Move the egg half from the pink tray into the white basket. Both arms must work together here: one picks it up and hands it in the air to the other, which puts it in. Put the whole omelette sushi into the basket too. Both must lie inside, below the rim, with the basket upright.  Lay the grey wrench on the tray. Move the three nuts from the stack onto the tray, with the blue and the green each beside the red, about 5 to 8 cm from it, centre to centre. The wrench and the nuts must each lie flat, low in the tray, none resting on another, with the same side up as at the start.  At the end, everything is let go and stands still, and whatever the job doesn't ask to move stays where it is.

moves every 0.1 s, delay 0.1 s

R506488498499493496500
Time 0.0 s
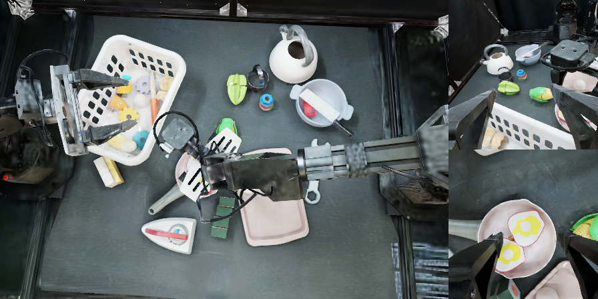C577 R483662284465591524559501581062 L458621304596516522520511403062

R512477496498486491500
R529473490495476485500
R540471484493468482500
R552479480492465480500
R559489477492464478500
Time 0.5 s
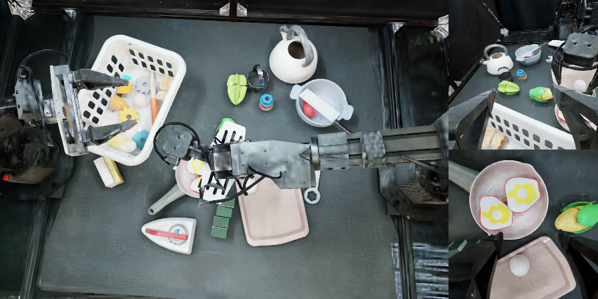C577 R495658280482598511526494596062 L458621304596516522520511403062

R550496481493473483500
R538501485495481488500
R520499490497491495500
R508496493498497499500
R502494495
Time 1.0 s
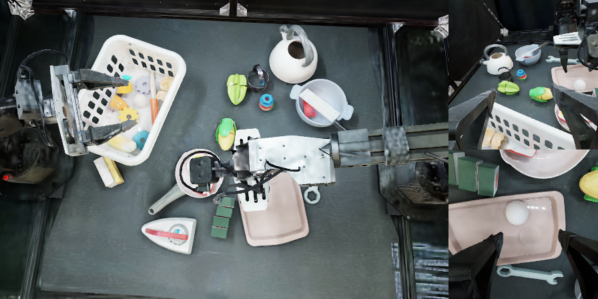C577 R512659275502600500493500600062 L458621303596516522520511403062

R500494496
R500494496
R499494496
R500496497
R500497497
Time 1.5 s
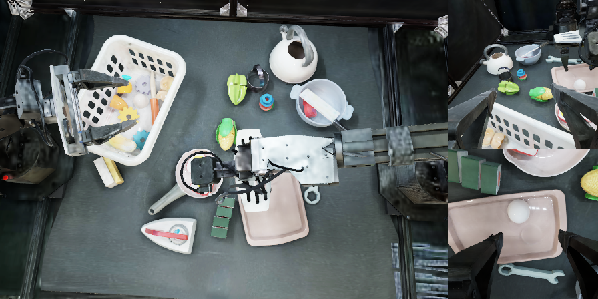C577 R512658274501600500493501600062 L458621303596516522520511403062

hold
hold
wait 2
R501508497500500500494
R502517494500501500494
R502529492500501500492
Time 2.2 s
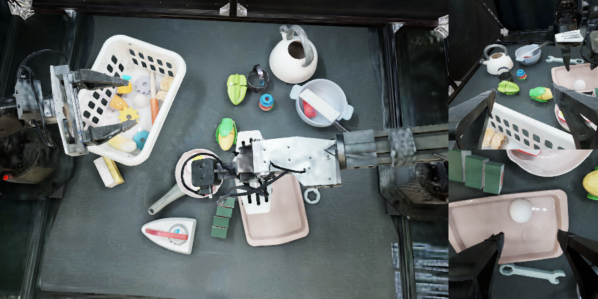C577 R512658273500600499492501600059 L458621303596516522520511403062

R503540492500502499495
R502540495
R502536499
R502527500
R502521501
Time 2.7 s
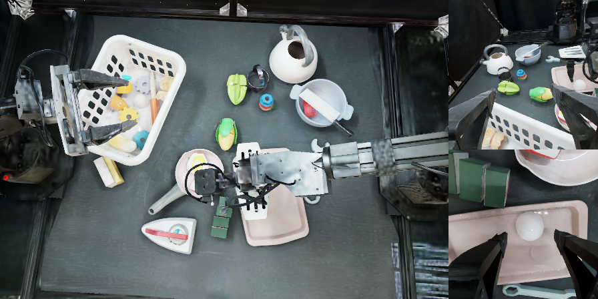C577 R512670270499600499493501600053 L458621303596516522520511403062

R502514501
R502510501
R502508501
R502508501
R502505501
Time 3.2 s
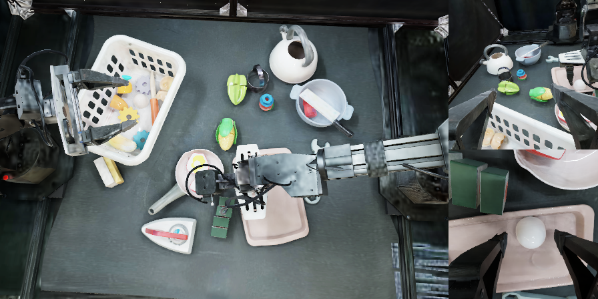C577 R512674270500600499493501600053 L458621303596516522520511403062

R501503501
hold
hold
R501500500501500499460
R500499500500500500460
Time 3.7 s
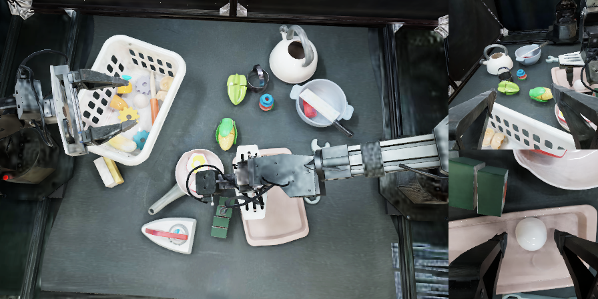C577 R513675270501600499494501600046 L458621303596516522520511403062

R500499500500500500461
R500499500500499500464
R499499500500499500464
R499499500500500500464
R499489500 L510496492498504502500
R499479500 L520491484496508504500
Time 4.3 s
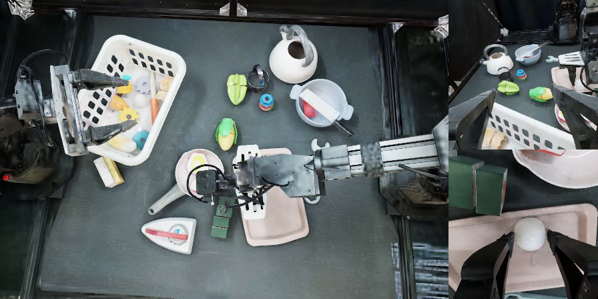C577 R513675271502600499494501600036 L458621303596516521519510402062

R496463500495511506490 L538483475494512510500
R494450500490522512490 L550479470493515516500
R489446506486531516490 L551482472493514519500
R491464508490522511490 L540487485495507518500
R489465511489524511490 L544489490497504524500
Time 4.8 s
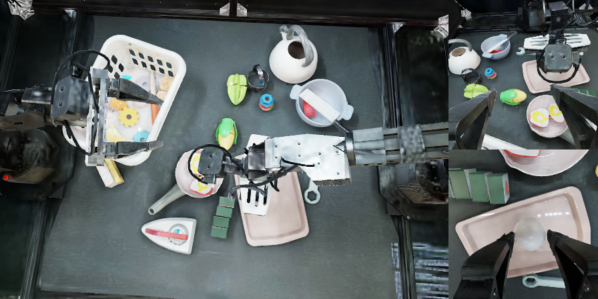C577 R512660271490599490517512598036 L474618292592539501500501400062

R488467511486531514490 L543490491500505525500
R486464513483538518490 L539490489500505523500
R483464517482540519490 L523491493499503512500
R483464517481540519490 L511490496499501504500
R481462518482540519490 L504489500
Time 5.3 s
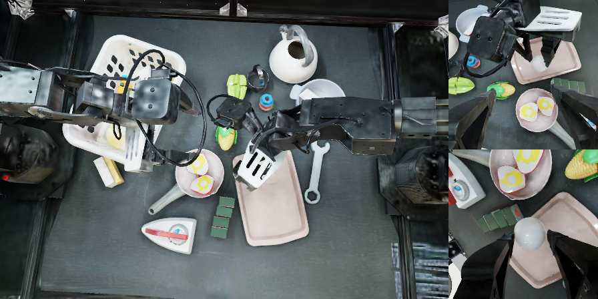C577 R506646277460590481556540572036 L488618287575566495495499400062

R481461520482540518490 L503489501
R481460521482540518490 L503489501
R481461522483539518490 L503489501
R484466518486533516490 L502492501
R487472515490526514490 L501494500
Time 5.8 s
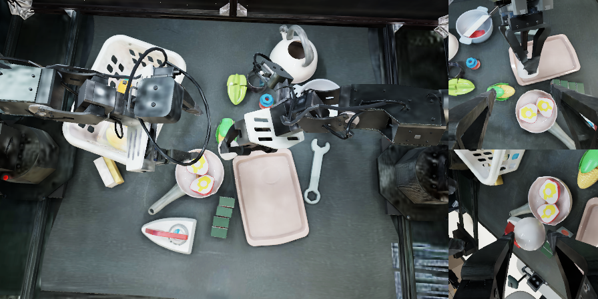C577 R499630286429571494570571512036 L489617287575566495495499400062

R493484507496513508490 L500495500
R497491502500503504490 L499497500
R499496500 L499498501
R499497500 L500498500
R499498500
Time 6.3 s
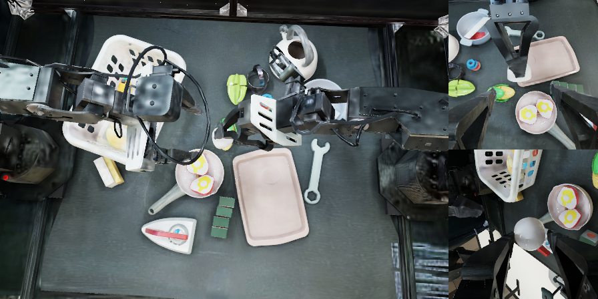C577 R497625289423564502564577496036 L489616287575566495495498400062

R499498500
R499498500
R500498500
hold
hold
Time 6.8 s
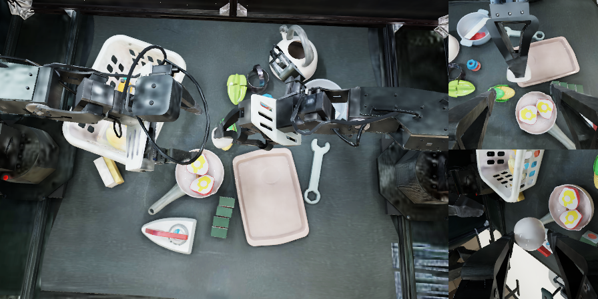C577 R497624289423563502563577496036 L489615287575565495495498400062

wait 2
L505507502
L510514504
L516523505
L519530507
L519529506
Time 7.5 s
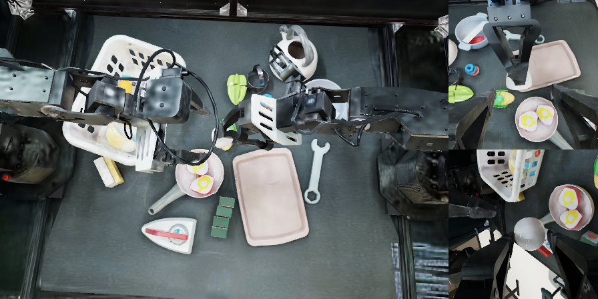C577 R497624289423563502563577497036 L494618287577564494494498400062

L518527505
L514520504
L512514503
L508508503
L504506502
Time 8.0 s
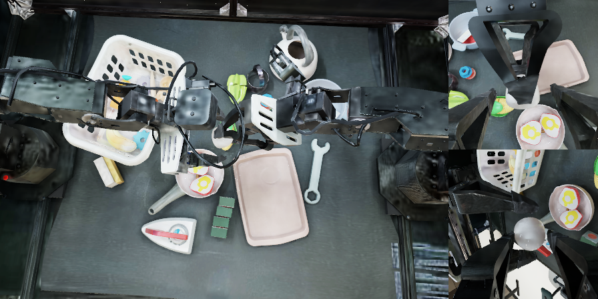C577 R497624289423563502563577497036 L500626287576565495495498400062

L501504502
L501504502
L500504502
L500504502
L500503502501500501460
L500502502501500500460
L500501502500500500460
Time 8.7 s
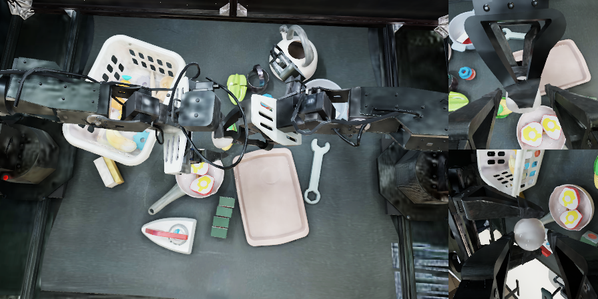C577 R497624289423563502563577497036 L501627288576565495495498400041

L500501500500500500468
L500501500500500500468
L500501500500500500468
hold
R500500500500500500520
R500501500500500500520
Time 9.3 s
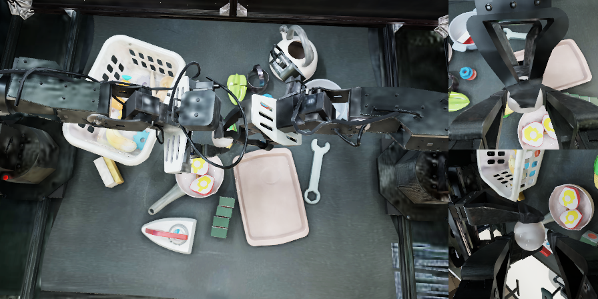C577 R497624289423563502563577497037 L501627288576565495495499400033

R500500500500500500518
hold
hold
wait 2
R507495500
R514489500
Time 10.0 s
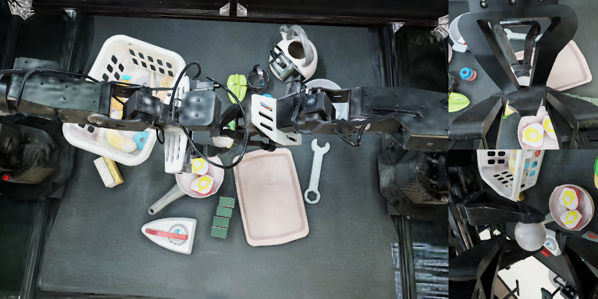C577 R497624289423563502563577497056 L501627288576565495495499400033

R527495512501499493500 L490501501
R535506524502497485500 L481501502
R536527540502496475500 L463501506501502506490
R532539549502494469500 L449503511502504512490
R528546553502493467495 L437508517503505519490
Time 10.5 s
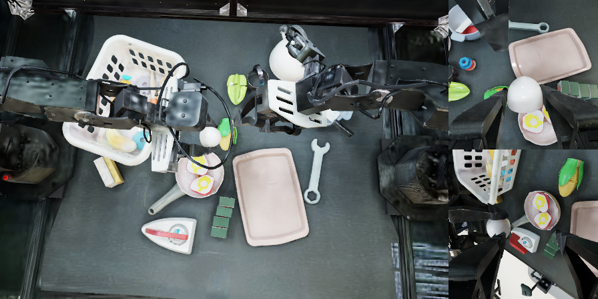C577 R509627297437578500577563504056 L493629289572569494492500400033

R527548553502493466495 L431512519503506524490
R527548552503493466495 L428514520503507526490
R527547552504493466500 L427515520504508526490
R524540544503495472500 L427515519504508526490
R520532537502496477500 L426515519504508526490
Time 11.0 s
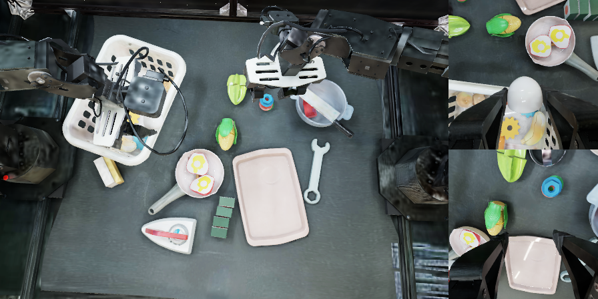C577 R521648319483598498597517516050 L463635299542591494480502402033

R512518523501498487500 L427516519503507527490
R506507511501500494500 L427516520504507527490
R502501504 L438513516503506523490
R501500502 L449511513503505519490
L469507507501502511490
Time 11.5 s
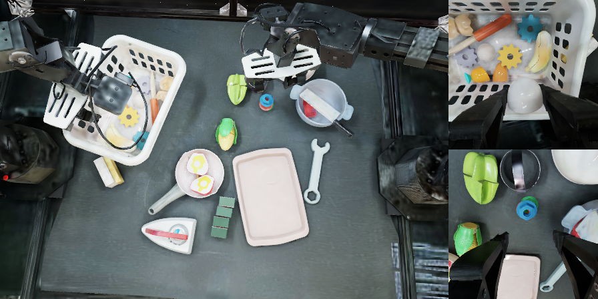C577 R525654326498600499598502520050 L434641308505600499468500405033

L485503503500501505490
L494502500
L496502499
L497502499
L497502499
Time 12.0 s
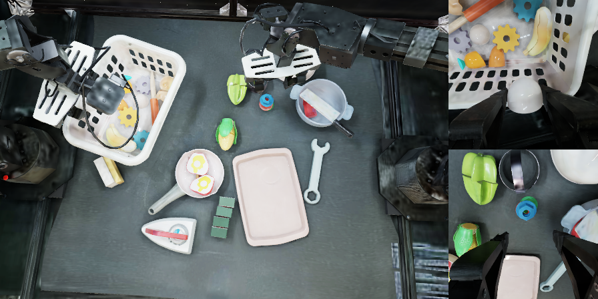C577 R525654326498600499598502519050 L429642310499600499467499406033

L498501499
hold
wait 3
R499511500499500500492 L501509501
R499522500499500500492 L501518502
R500532499499500499493 L501532503
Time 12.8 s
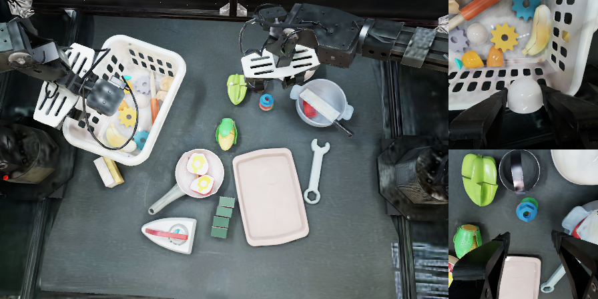C577 R524656326498600499598502519044 L429644310499600499467499406033

R501539498 L501542504
R503531498 L501545503
R503521497 L500544501
R503511497 L500537500
R503507497 L500530500
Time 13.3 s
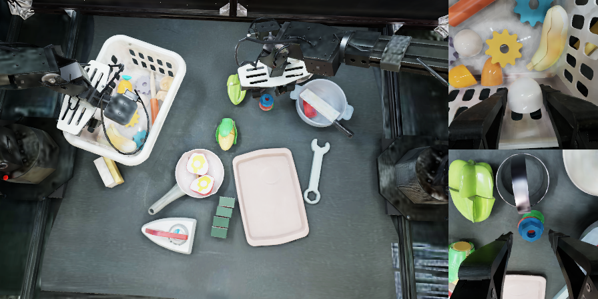C577 R524667327498600499598502519040 L429661311499600499467499406033

R503504497 L500520500
R503503497 L499514500
R503504497 L499508500
R502502497 L499505500
R502501499 L499503500
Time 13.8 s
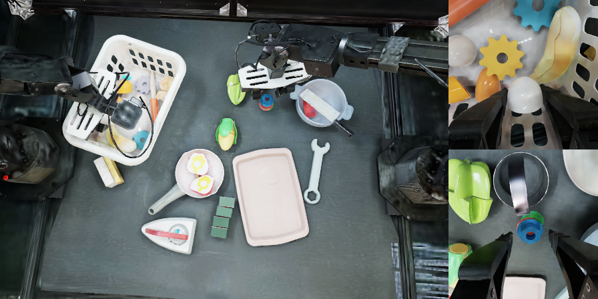C577 R524668326499600499598501518040 L429667311499600499467499406033

L499502500
R500500499500500500460 L499502500
R500499499500500500460 L499502500
R500499499500500500475 L499501499500500501514
R500499500500500500478 L500500500501500501511
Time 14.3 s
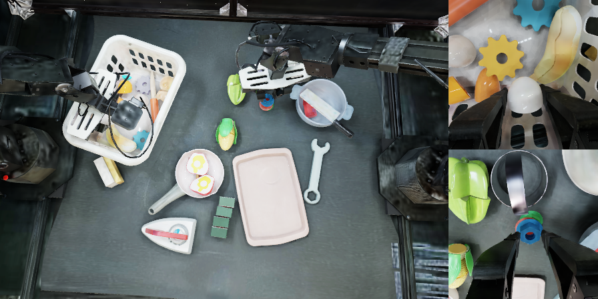C577 R525668326499600498598501518023 L429668311499600499467499406033

R500499500500500501478 L500500500500499500509
R500499500500500500478
hold
hold
hold
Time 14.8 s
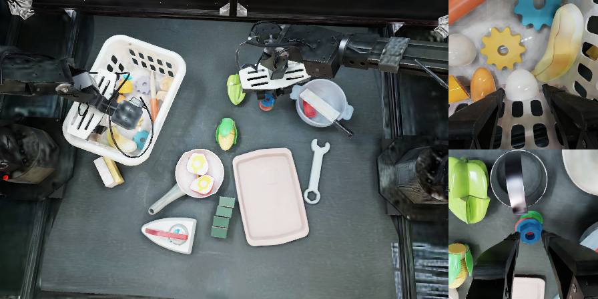C577 R525669326499600498598501518023 L429668311498600500467499406043

hold
hold
hold
hold
hold
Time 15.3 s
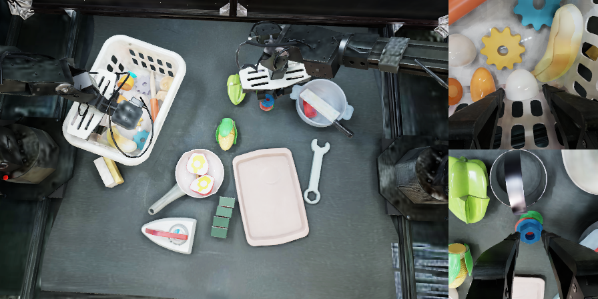C577 R525669326499600498598501518023 L429668311498600499467499406043

hold
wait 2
R499489500 L500488500
R499479500 L500475500
R501464488500497501490 L503459501505488496500
R503455476501494502490 L505450502509475492500
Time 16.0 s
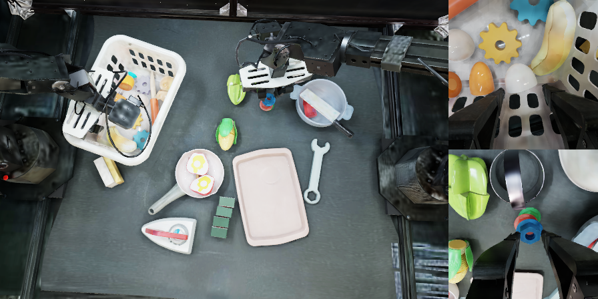C577 R525665325501600497598500519023 L428664311497600499470498405043

R506466453501489502490 L506445500513465488500
R510482435500486501490 L505443498515460486500
R514495424500485500490 L507451487516457485500
R516500424500487500490 L508460477516457486500
R516501425500488500490 L510471467516458486505
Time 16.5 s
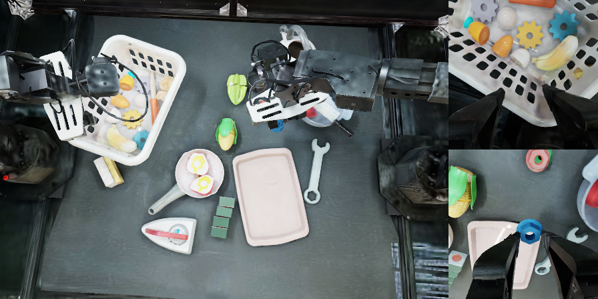C577 R527654302499600498594502535023 L429643308508598520536516408043

R517502426500488500490 L511479464517458486505
R517503426500487500490 L512486459517458487506
R517504426500487500490 L512490454517457488500
R517513429501486499490 L511493451517457488505
R517521432501485499490 L511496450517456487500
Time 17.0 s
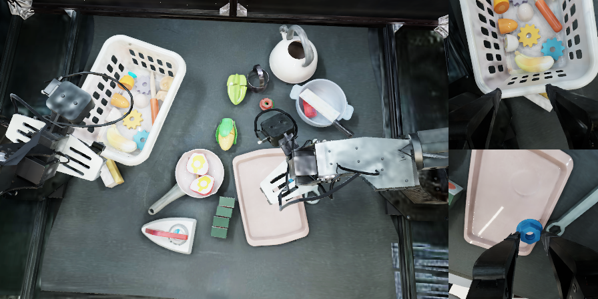C577 R532654268498600497586503552023 L431637289503588547591517462051

R513532456501487499490 L510501455517455487505
R509541478501491498490 L508506458516455488500
R504531496501496498490 L507525463511469492500
R504518501 L506543465507482496500
R504510501 L504549477503494498500
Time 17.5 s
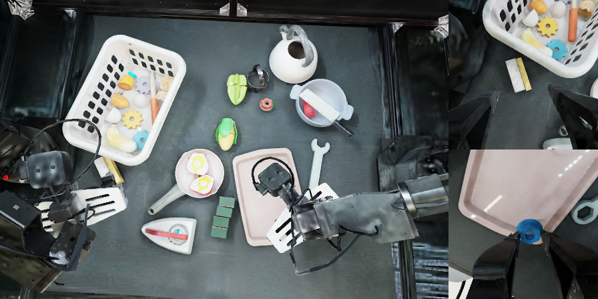C577 R534664252498600497578504563023 L434644270483578561596500528056

R504508502 L502547488
R505508502 L501529497
R505507502 L499511500
R503505501
R502503501 L498499501
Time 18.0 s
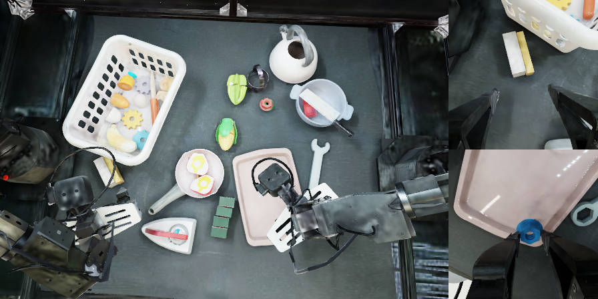C577 R535665252499600497577503563023 L435658265482577561595498531056

R501502500 L499498501
L498498501
L499498501
L500498501
hold
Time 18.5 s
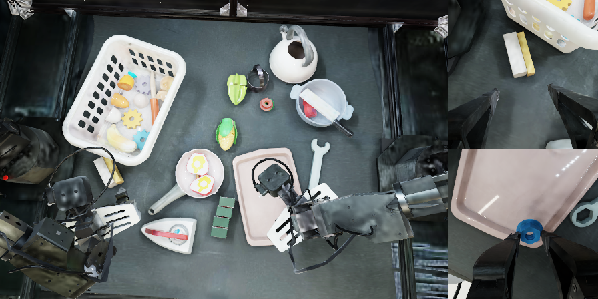C577 R535666253499600498577502564023 L435658265482577561595498531056

hold
R501506500 L497507507
R502513500 L494514513
R502518500 L492523520
R501519500 L491528526
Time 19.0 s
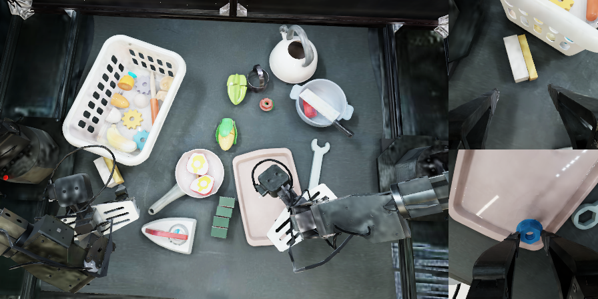C577 R535669252499600498577502564023 L433661268482576562596499529056

R500515500 L493527525
R501511500 L494525522
R501505500 L496519516
R501503500 L497514512
L498508508
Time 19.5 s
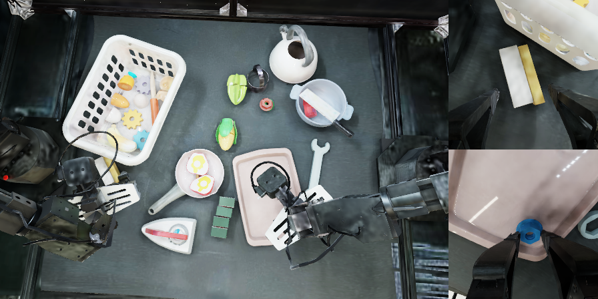C577 R535674252499600498577502564023 L431671276483577561596498529056

L499505505
L499503504
L499503504
R500500501500500500514 L499503503
R500500501500500500514 L499503503
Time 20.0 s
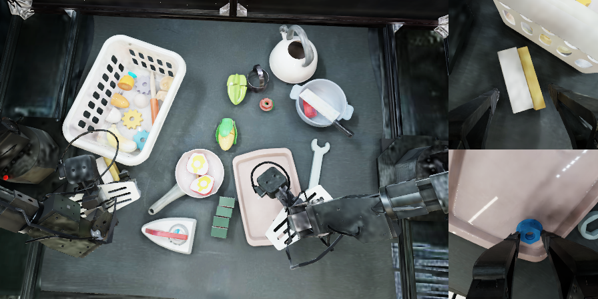C577 R535674252499600498577502564023 L430672277483577561596498529056

R500500500500500500512 L499501503
hold
L499500501500499500460
L500500500500499500460
L500500500500499500460
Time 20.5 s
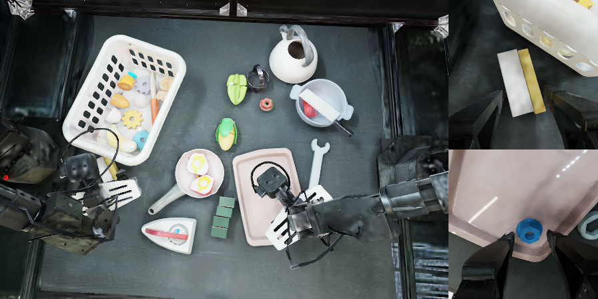C577 R535674252499600498577502564036 L430673278482577561595498530040

L500500500500500500464
L500500500500500500464
L500500500500500500464
R500489500 L501493493
R500479500 L503486486
R498458503500498501500 L507475474
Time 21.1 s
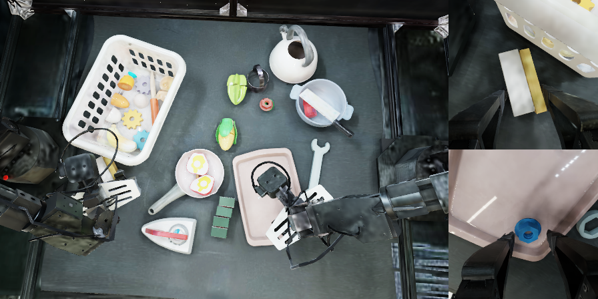C577 R536673253501600498577501564036 L430672278481576562595498531037

R494440505500497502500 L509468465
R489448529499494502500 L508455465497505498490
R485463552499493502500 L508446469495508498490
R481480570499495502505 L506434480491514498490
R481487573500495502505 L504427490489518499490
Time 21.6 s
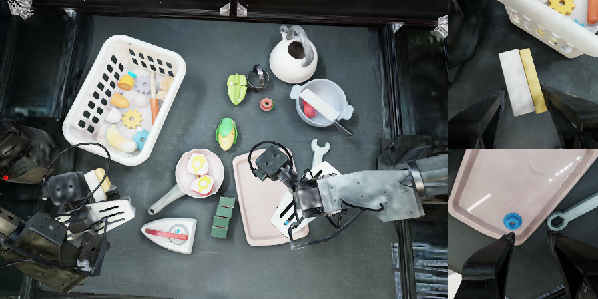C577 R535657264502600498570500572037 L432656267483577561596500527037

R482491572500495502505 L507432513486522498490
R482494572500495502500 L510441533485525497490
R482496573500495501500 L514464554486522497490
R483496573500495501500 L515484567488520497490
R483497573500494501505 L515497572490518497490
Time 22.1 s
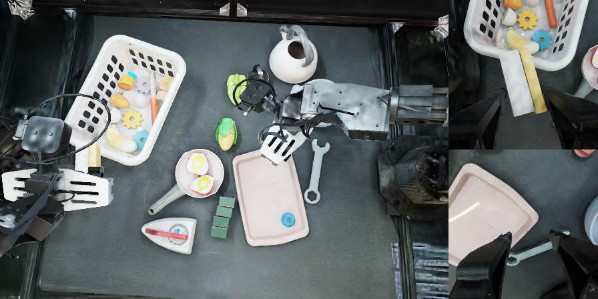C577 R530656296501600499561500579042 L436633279500589546600504492037

R483498573500493502505 L515500573490518496490
R485503558500495502500 L513501561492515497490
R489506544 L511501549493511497490
R492503523 L508499526496507497490
R493499510 L506498510498503497490
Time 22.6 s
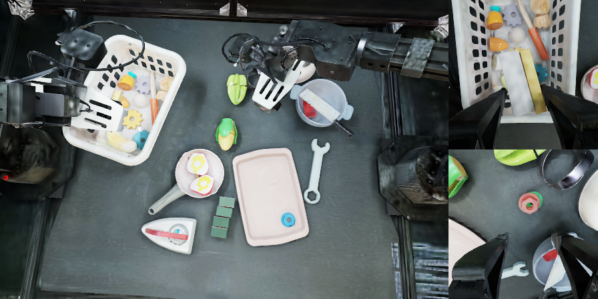C577 R526659321502600499554500584047 L441634306509594533595502469037

R494496504 L505497500500502498490
R495495503 L504497499
R495494503 L504497499
R495494503 L504497499
R496495503 L504497500
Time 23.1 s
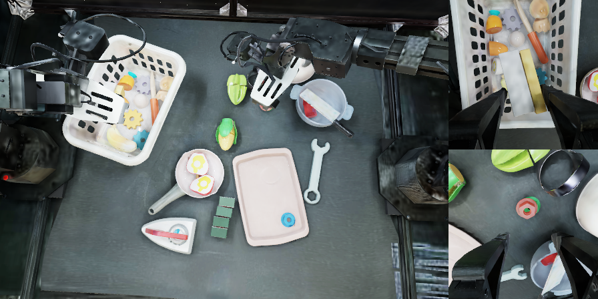C577 R525659323501600499554500584047 L442634307510594531595501469037

R498497502 L503497500
R499498501 L503497499
L502498499
L502498500
L501498500
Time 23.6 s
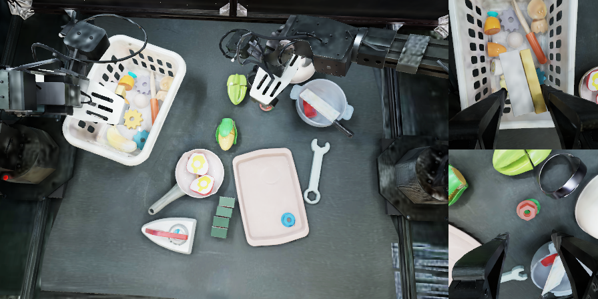C577 R525658323500600499554501584047 L442634307511594532595500467037

hold
hold
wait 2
R500510500 L501510501
R500521500500499500500 L501521503
R502533499 L502538506500500500490
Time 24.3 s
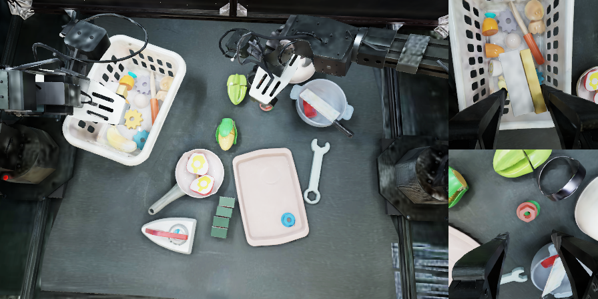C577 R524659324499600500554501584047 L443635307513594532594499466037

R504541498 L501550508
R504534498 L499554508
R504525498 L498553506
R505515497 L496545504
R505510497 L494539503
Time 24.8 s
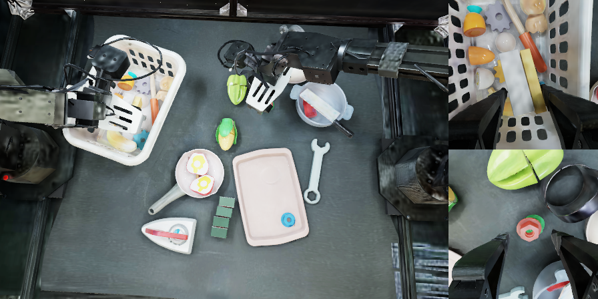C577 R523669324498600500554501584047 L446653308514594532594497465037

R505508497 L494529503
R505507497 L494521503
R505507497 L494513503
R505506497 L493509503
R504505498 L492507502
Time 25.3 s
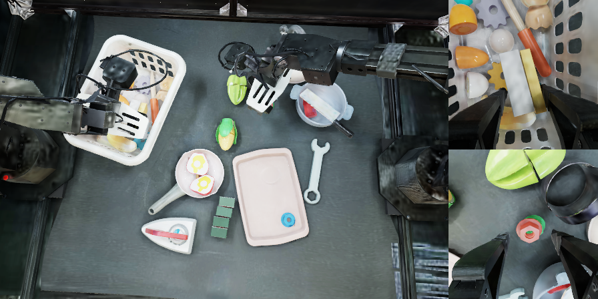C577 R524671324499600500554501584047 L446661309515594532594497465037

R502503498 L493507502
R501501499499500499460 L493506502
R500501499499500499460 L493506502
R500500500500500500467 L495504502500499501514
R499500500500500500478 L496503502500499501511
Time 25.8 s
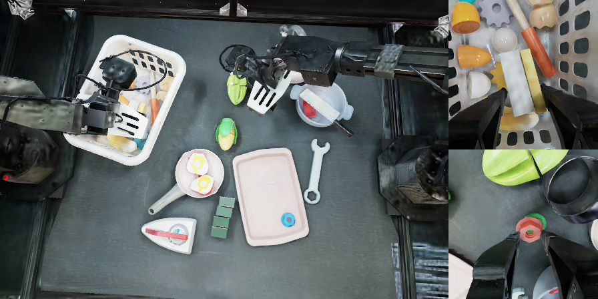C577 R525672323500600499554501584023 L445662309513594532594498466037

R499499500500500500478 L499501501500500500509
R499499500500500500478
hold
hold
hold
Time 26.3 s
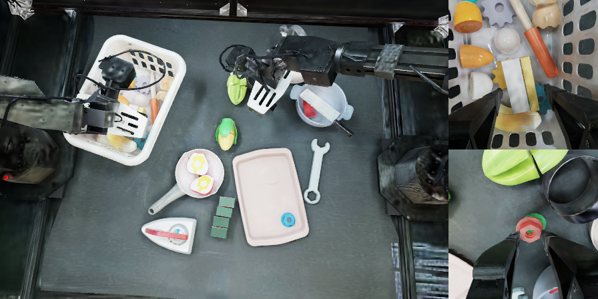C577 R525672323501600499554501584023 L444663309513594532594499466047

R499489501 L496489498
R499479501 L492479497
R500460494 L484462493500500500508
R500443487 L481449490500500499508
R503452464501500503490 L479441488499501498509
R506469442501500503490 L478440487499502498506
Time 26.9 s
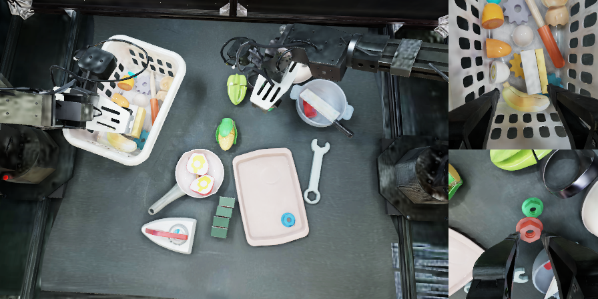C577 R526660320502600498555500584023 L437650308511594532595500468055

R511486427 L481449489500501498506
R514493424 L486458490
R515497426 L494475493
R515499426500500501490 L499487496
R515508429 L502494497
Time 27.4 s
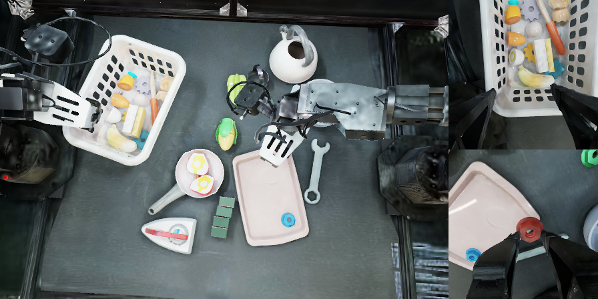C577 R529655289500600498555501583023 L429634305511594532595499469062

R515516432 L504495497
R511527455 L504495498
R507533477500500500490 L504495498
R504525495 L503497498
R503514500 L502498498
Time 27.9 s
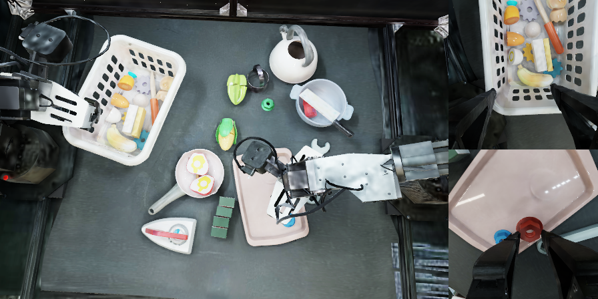C577 R532663267499600498555502584023 L429633305512594532595499468062

R503506501
R503504501
R504504501
R504504500
R503503500
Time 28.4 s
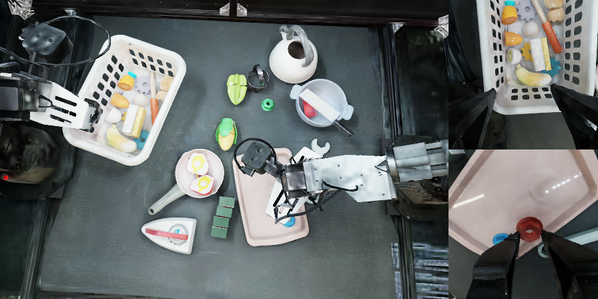C577 R532665267499600498555502583023 L430632305513594532594498467062

R501501500
hold
hold
R502507500
R503514500501500500490
R502519499
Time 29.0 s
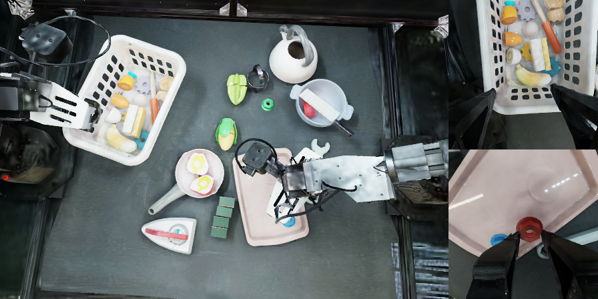C577 R533667268500600498556501583023 L430632305513594532594498467062

R501519499
R500515499
R500510500
R500505499
R499502499
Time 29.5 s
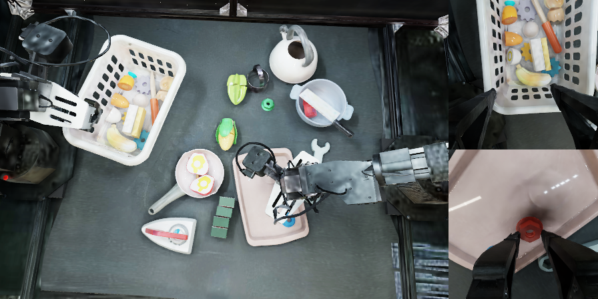C577 R533674268500600499556501583023 L430632305513594532594498467062

hold
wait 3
R500499499500500500514
R500499500500500500514
R500499500500500500512
hold
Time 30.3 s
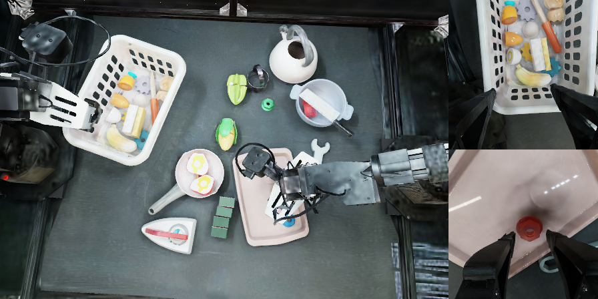C577 R533674267500600499556501583035 L430632305513594532594498467062

hold
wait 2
R500490500
R499479500
R497458504
R494442507
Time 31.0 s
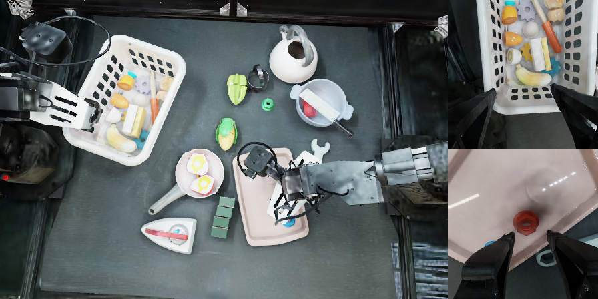C577 R534671268502600499556499583036 L430632305513594532594498467062

R490450531499499503500
R487466555499499502500
R485482571500500502506
R484489575500501502506
R485495573500500501506
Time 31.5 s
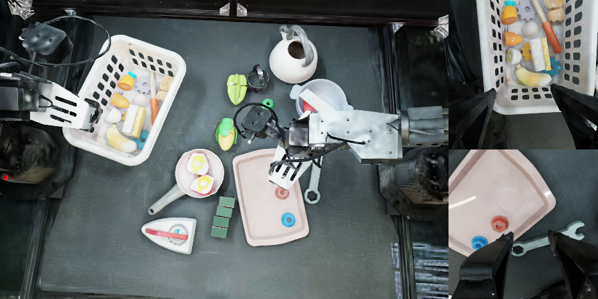C577 R532656286501600499553500585040 L430632305513594532594498467062

R485498574
R485501574500500501505
R485504574
R488512555500500501500
R491520537
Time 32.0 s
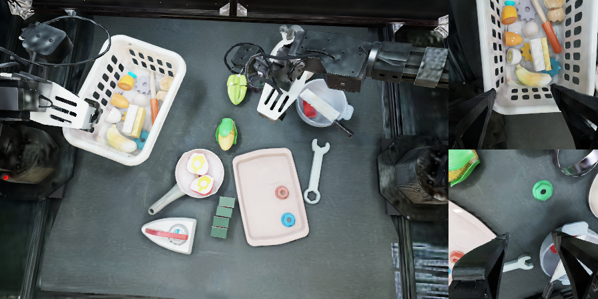C577 R528657318502600499552500585047 L430632305513594532594498467062

R493514517
R494505508
R495498504
R496496504
R496496504
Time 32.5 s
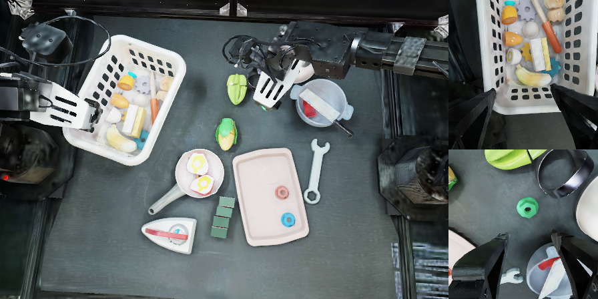C577 R527662323502600499552500585047 L430632305513594532594498467062

R496496504
R497497503
R498498502
R498499501
hold
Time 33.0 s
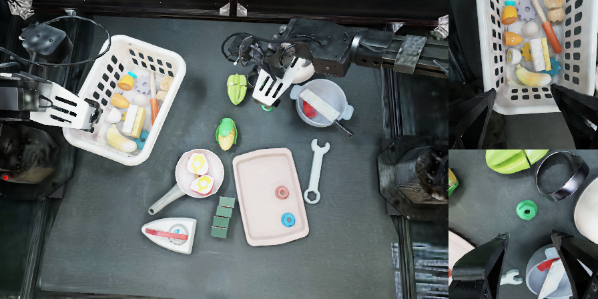C577 R526662324501600499552500585047 L430632305513594532594498467062

hold
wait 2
R500511500
R501522500499500500500
R502532499
R505538498
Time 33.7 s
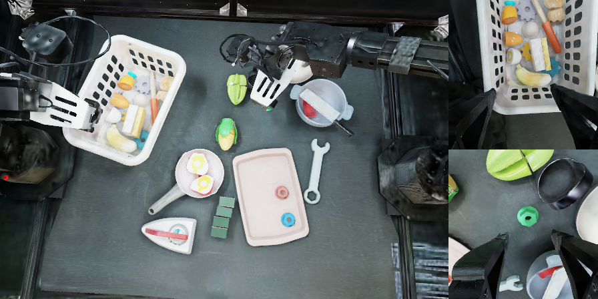C577 R525665325499600499552501585047 L430632305513594532594498467062

R505531498
R505521498
R505512498
R504507498
R505504498
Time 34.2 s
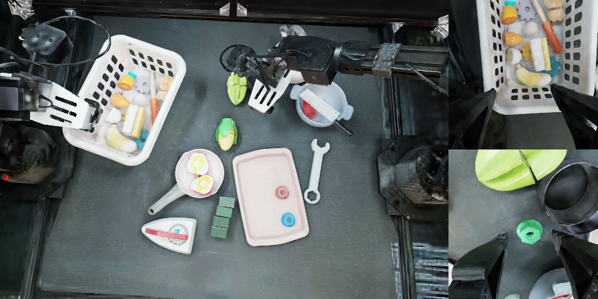C577 R525674325499600499552501585047 L430632305513594532594498467062

R505504497
R505504497
R505503498
R504503498
R502502499
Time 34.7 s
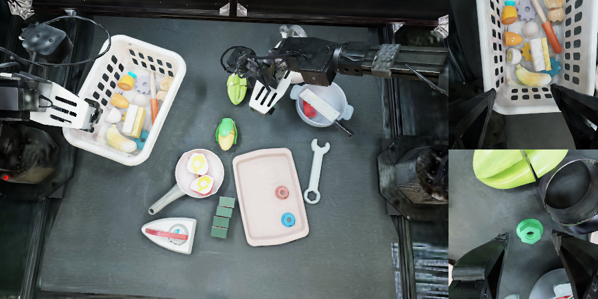C577 R526675324500600499552501585047 L430632305513594532594498467062

R501501500500500500460
R501500500500500500460
R500499500500500500467
R500499500500500500476
R500499500500500500476
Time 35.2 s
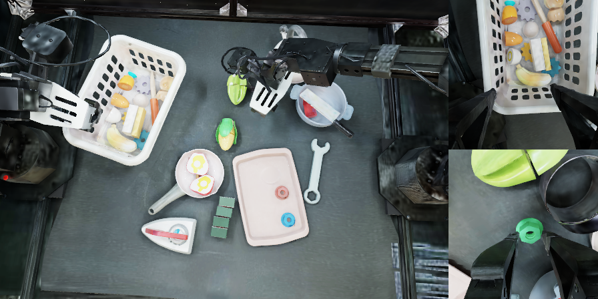C577 R526675324500600499552501585025 L430632305513594532594498467062

R500499500500500500476
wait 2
R500489500
R500478500
R498455498501505502490
R496436496502510503490
R498444471502516503490
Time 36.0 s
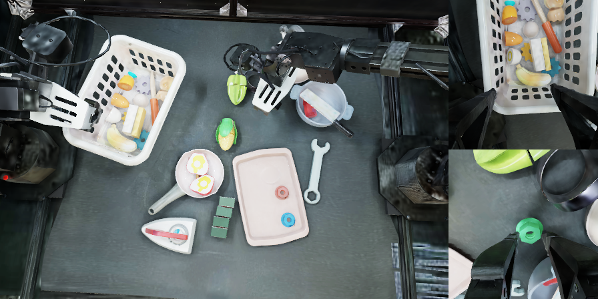C577 R528668323502600497555501583025 L430632305513594532594498467062

R501460447502519502490
R504480428501517502490
R507490422501516501490
R508504424500517501490
R508514428501519501490
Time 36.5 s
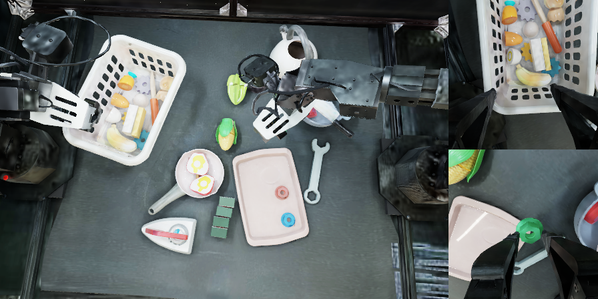C577 R529656299500600498579501562025 L430632305513594532594498467062

R505526452501515501490
R503533474501510501490
R501524493500506501490
R500513498
R500505498
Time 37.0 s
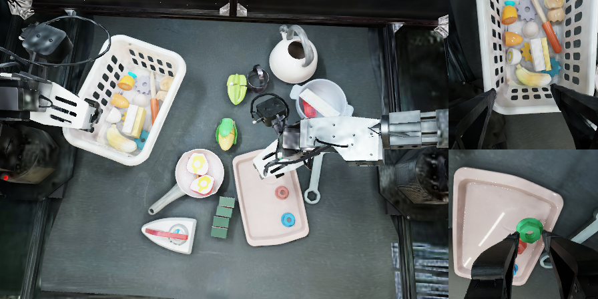C577 R530665283498600498589502546025 L430632305513594532594498467062

R500504498
R500503498
R500503499
R500502499
hold
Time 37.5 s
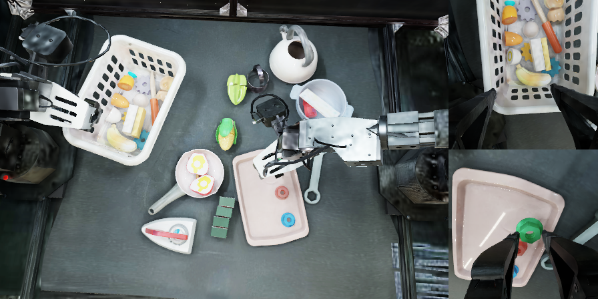C577 R530666283498600498589502545025 L430632305513594532594498467062

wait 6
R500506500501500500490
R500513500
R501519499
R501520499
R501515500
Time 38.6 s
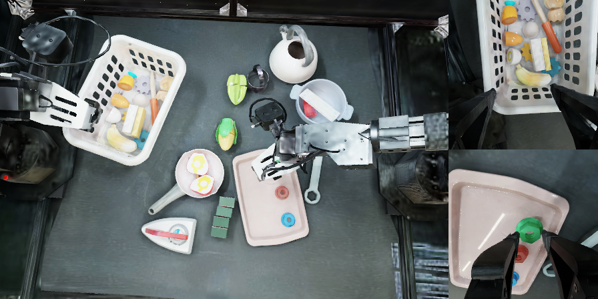C577 R530670283499600499589502545024 L430632305513594532594498467062

R500511500
R501506500
R501503500
hold
hold
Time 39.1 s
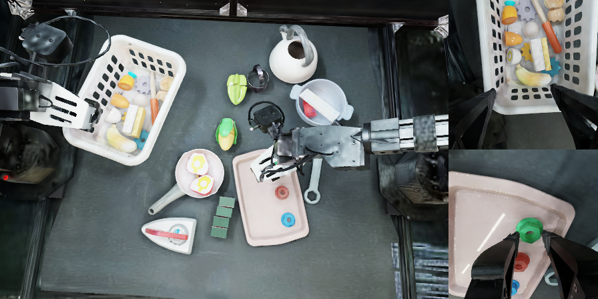C577 R530674283499600499589502545024 L430632305513594532594498467062

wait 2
R501500500500500499514
R500500500500500499514
R500499500500500499512
hold
R498499500
R498499500
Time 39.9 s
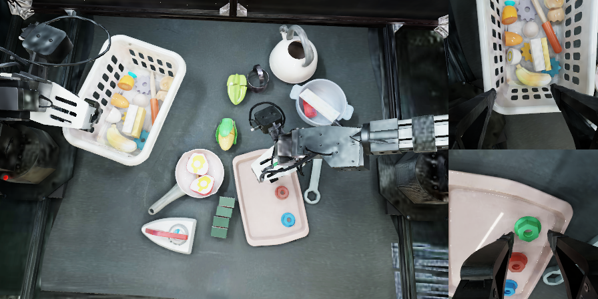C577 R531674283500600499589500545037 L430632305513594532594498467062

R498499500
R498498500
hold
hold
hold
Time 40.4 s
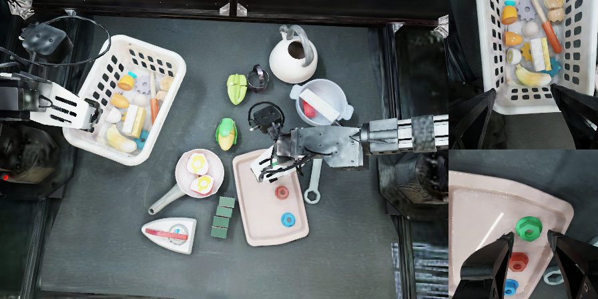C577 R530674283500600499589500545037 L430632305513594532594498467062

hold
R500488500
R500476501
R510459500500513501500
R520448500500527502500
R544462499500539502505
R566484498499545501505
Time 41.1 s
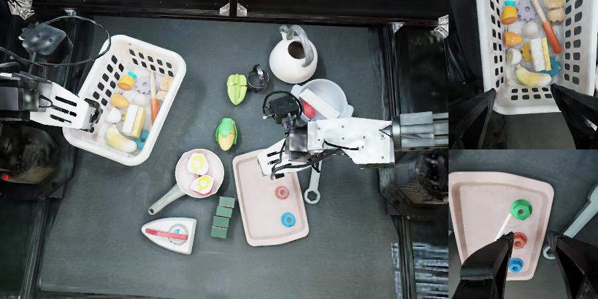C577 R535660282499600499597502525038 L430632305513594532594498467062

R560507499499538500500
R544520500500528499500
R525518501500515499500
R513510502500506499500
R507505502
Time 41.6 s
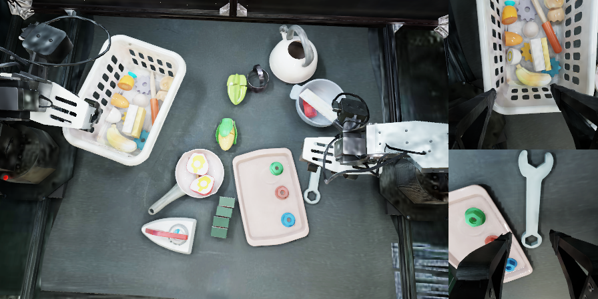C577 R553661281496600499598503479042 L430632305513594532594498467062

R506504501
R505504501
R505504502
R503503501
R502502501
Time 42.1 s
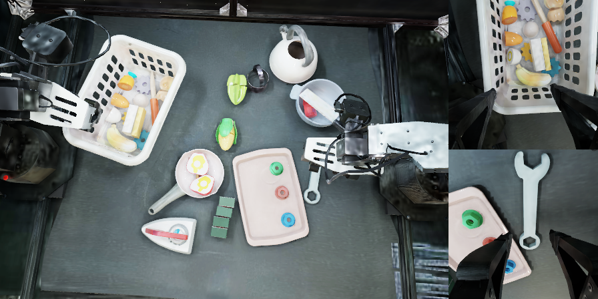C577 R554662281497600499598503478042 L430632305513594532594498467062

R502502500
hold
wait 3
R500511501
R501521502500501499500
R501530502
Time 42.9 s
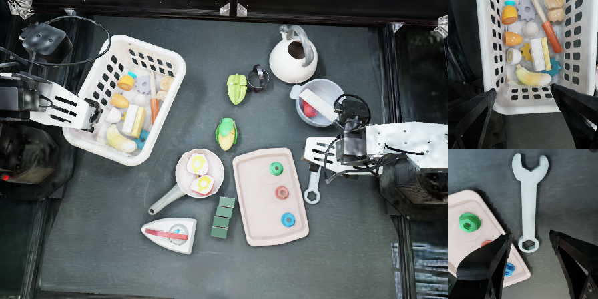C577 R554665281497600499597502478042 L430632305513594532594498467062

R501534501
R501527501
R500518500
R501509500
R501503500
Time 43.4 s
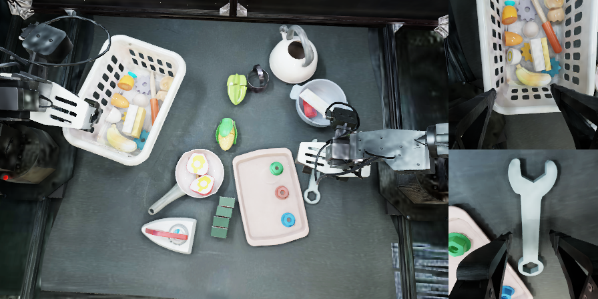C577 R554676282498600499597502477042 L430632305513594532594498467062

hold
hold
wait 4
R500500500499500500460
R500500500499500500460
R500500500500500500472
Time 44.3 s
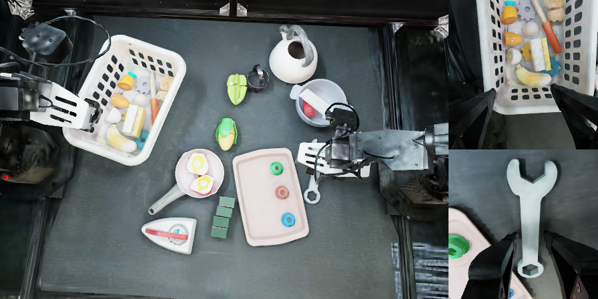C577 R555676282498600499597502477025 L430632305513594532594498467062

R500500500500500500479
R500500500500500500479
R500500500500500500479
R497494499
R495488497
R491477496
R487469495
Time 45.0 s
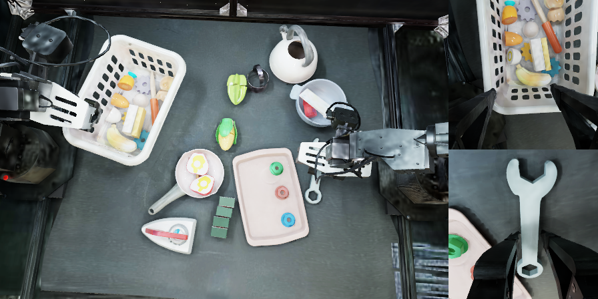C577 R555675282500600499597500476022 L430632305513594532594498467062

R479453490500493502490
R471441486500487502490
R452453477500482502490
R437472469500481502490
R429493464500480501490
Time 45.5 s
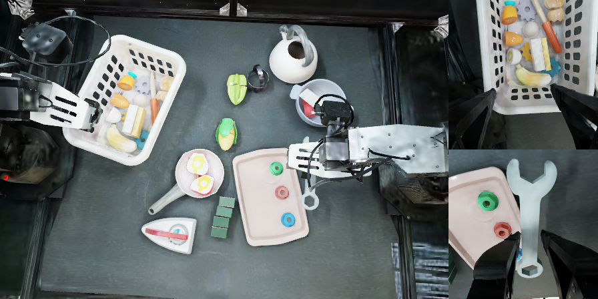C577 R543657277500600498600500491022 L430632305513594532594498467062

R427505463500479501490
R447519474500483502490
R467529484500487502490
R483519492500494502490
R490506496500497502490
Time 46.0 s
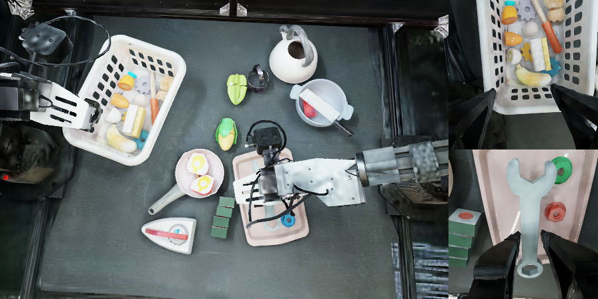C577 R522664266501600498599499516022 L430632305513594532594498467062

R492497497500498503490
R493495497499498503490
R494495497499499503490
R493494497
R495495498
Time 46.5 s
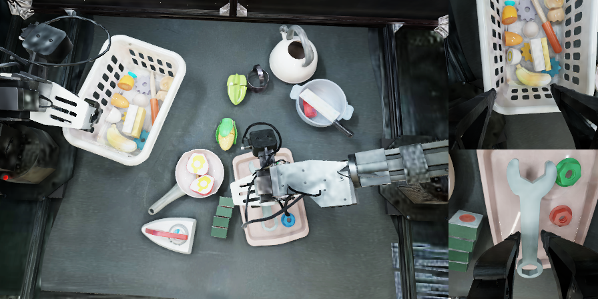C577 R520666266501600498599500517022 L430632305513594532594498467062

R497496498
R498497498
R499498499
R499498499
R500498500
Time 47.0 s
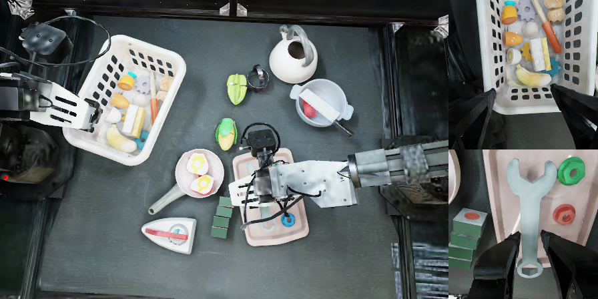C577 R519665266499600498599501517022 L430632305513594532594498467062

R500498500
hold
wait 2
R501508500
R501517500
R502525500
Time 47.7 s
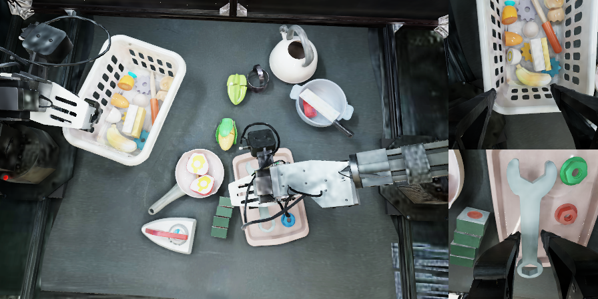C577 R518665266497600498598503517022 L430632305513594532594498467062

R504531500501500498490
R505527500
R505521500
R506515501
R506511501501500497490
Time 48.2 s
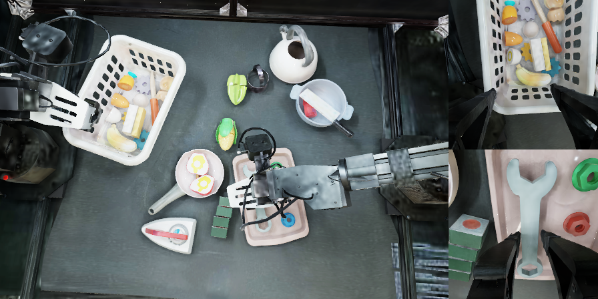C577 R518672265496600498598504518022 L430632305513594532594498467062

R506510501501500497490
R506509501501501497490
R505508501
R505508501
R505506501500500498514
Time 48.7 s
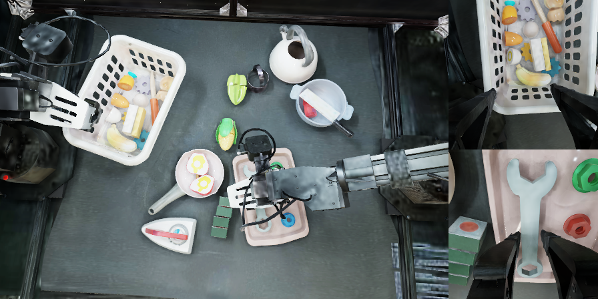C577 R518673265497600498598503518022 L430632305513594532594498467062

R504504501500500499514
R502502500500500499512
hold
hold
hold
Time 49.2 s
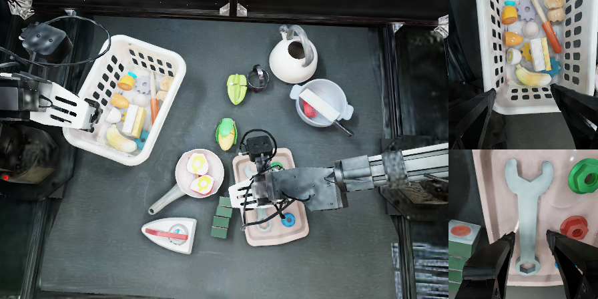C577 R519675265499600499598501518035 L430632305513594532594498467062

hold
R499488500
R499478500
R497455500500500501516
R495436499500500503516
R496435499500500503520
R497442500500500503513
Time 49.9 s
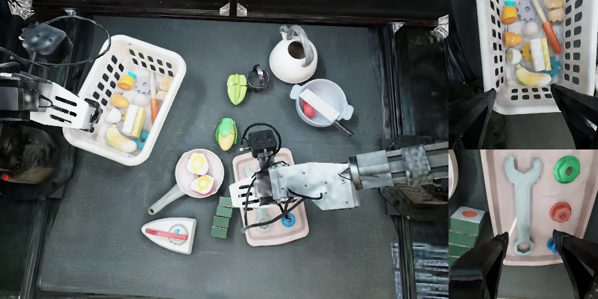C577 R520661265501600499598499518052 L430632305513594532594498467062

R498464500500500502507
R497480500
R497490500
R497492500
R496493500
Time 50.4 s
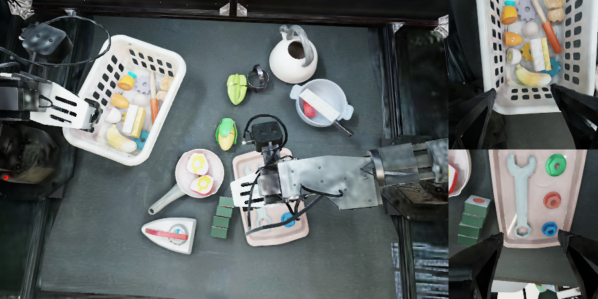C577 R520651265501600499598499518062 L430632305513594532594498467062

R496493500
R497494500
R499496500
R499498500
hold
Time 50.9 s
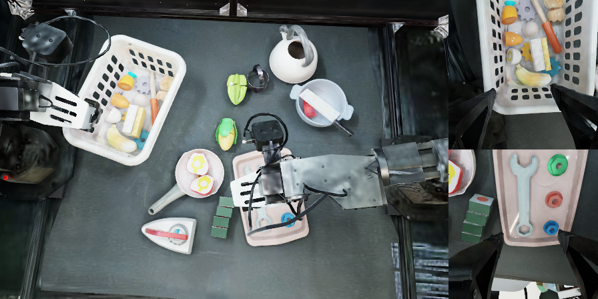C577 R520650265499600499598501518062 L430632305513594532594498467062

hold
hold
hold
hold
hold
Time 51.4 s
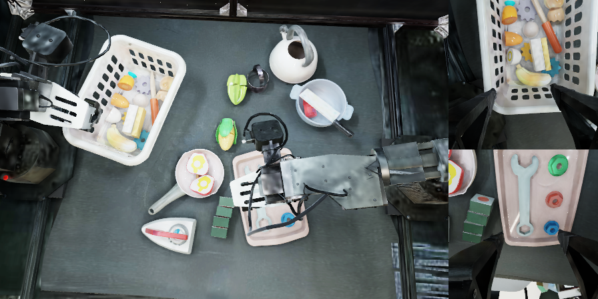C577 R519650265499600499598501518062 L430632305513594532594498467062

hold
hold
hold
hold
hold
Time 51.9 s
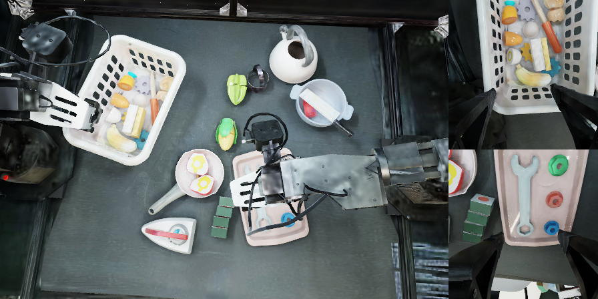C577 R519649265499600499598501518062 L430632305513594532594498467062

hold
hold
hold
hold
hold
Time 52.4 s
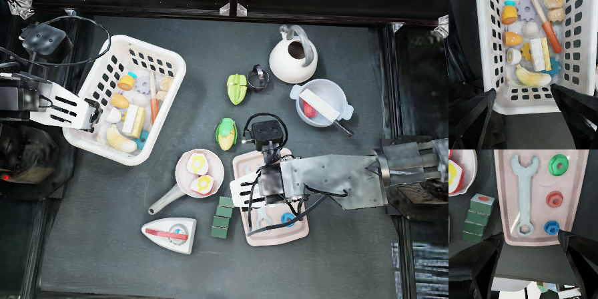C577 R519649265499600499598501518062 L430632305513594532594498467062

done
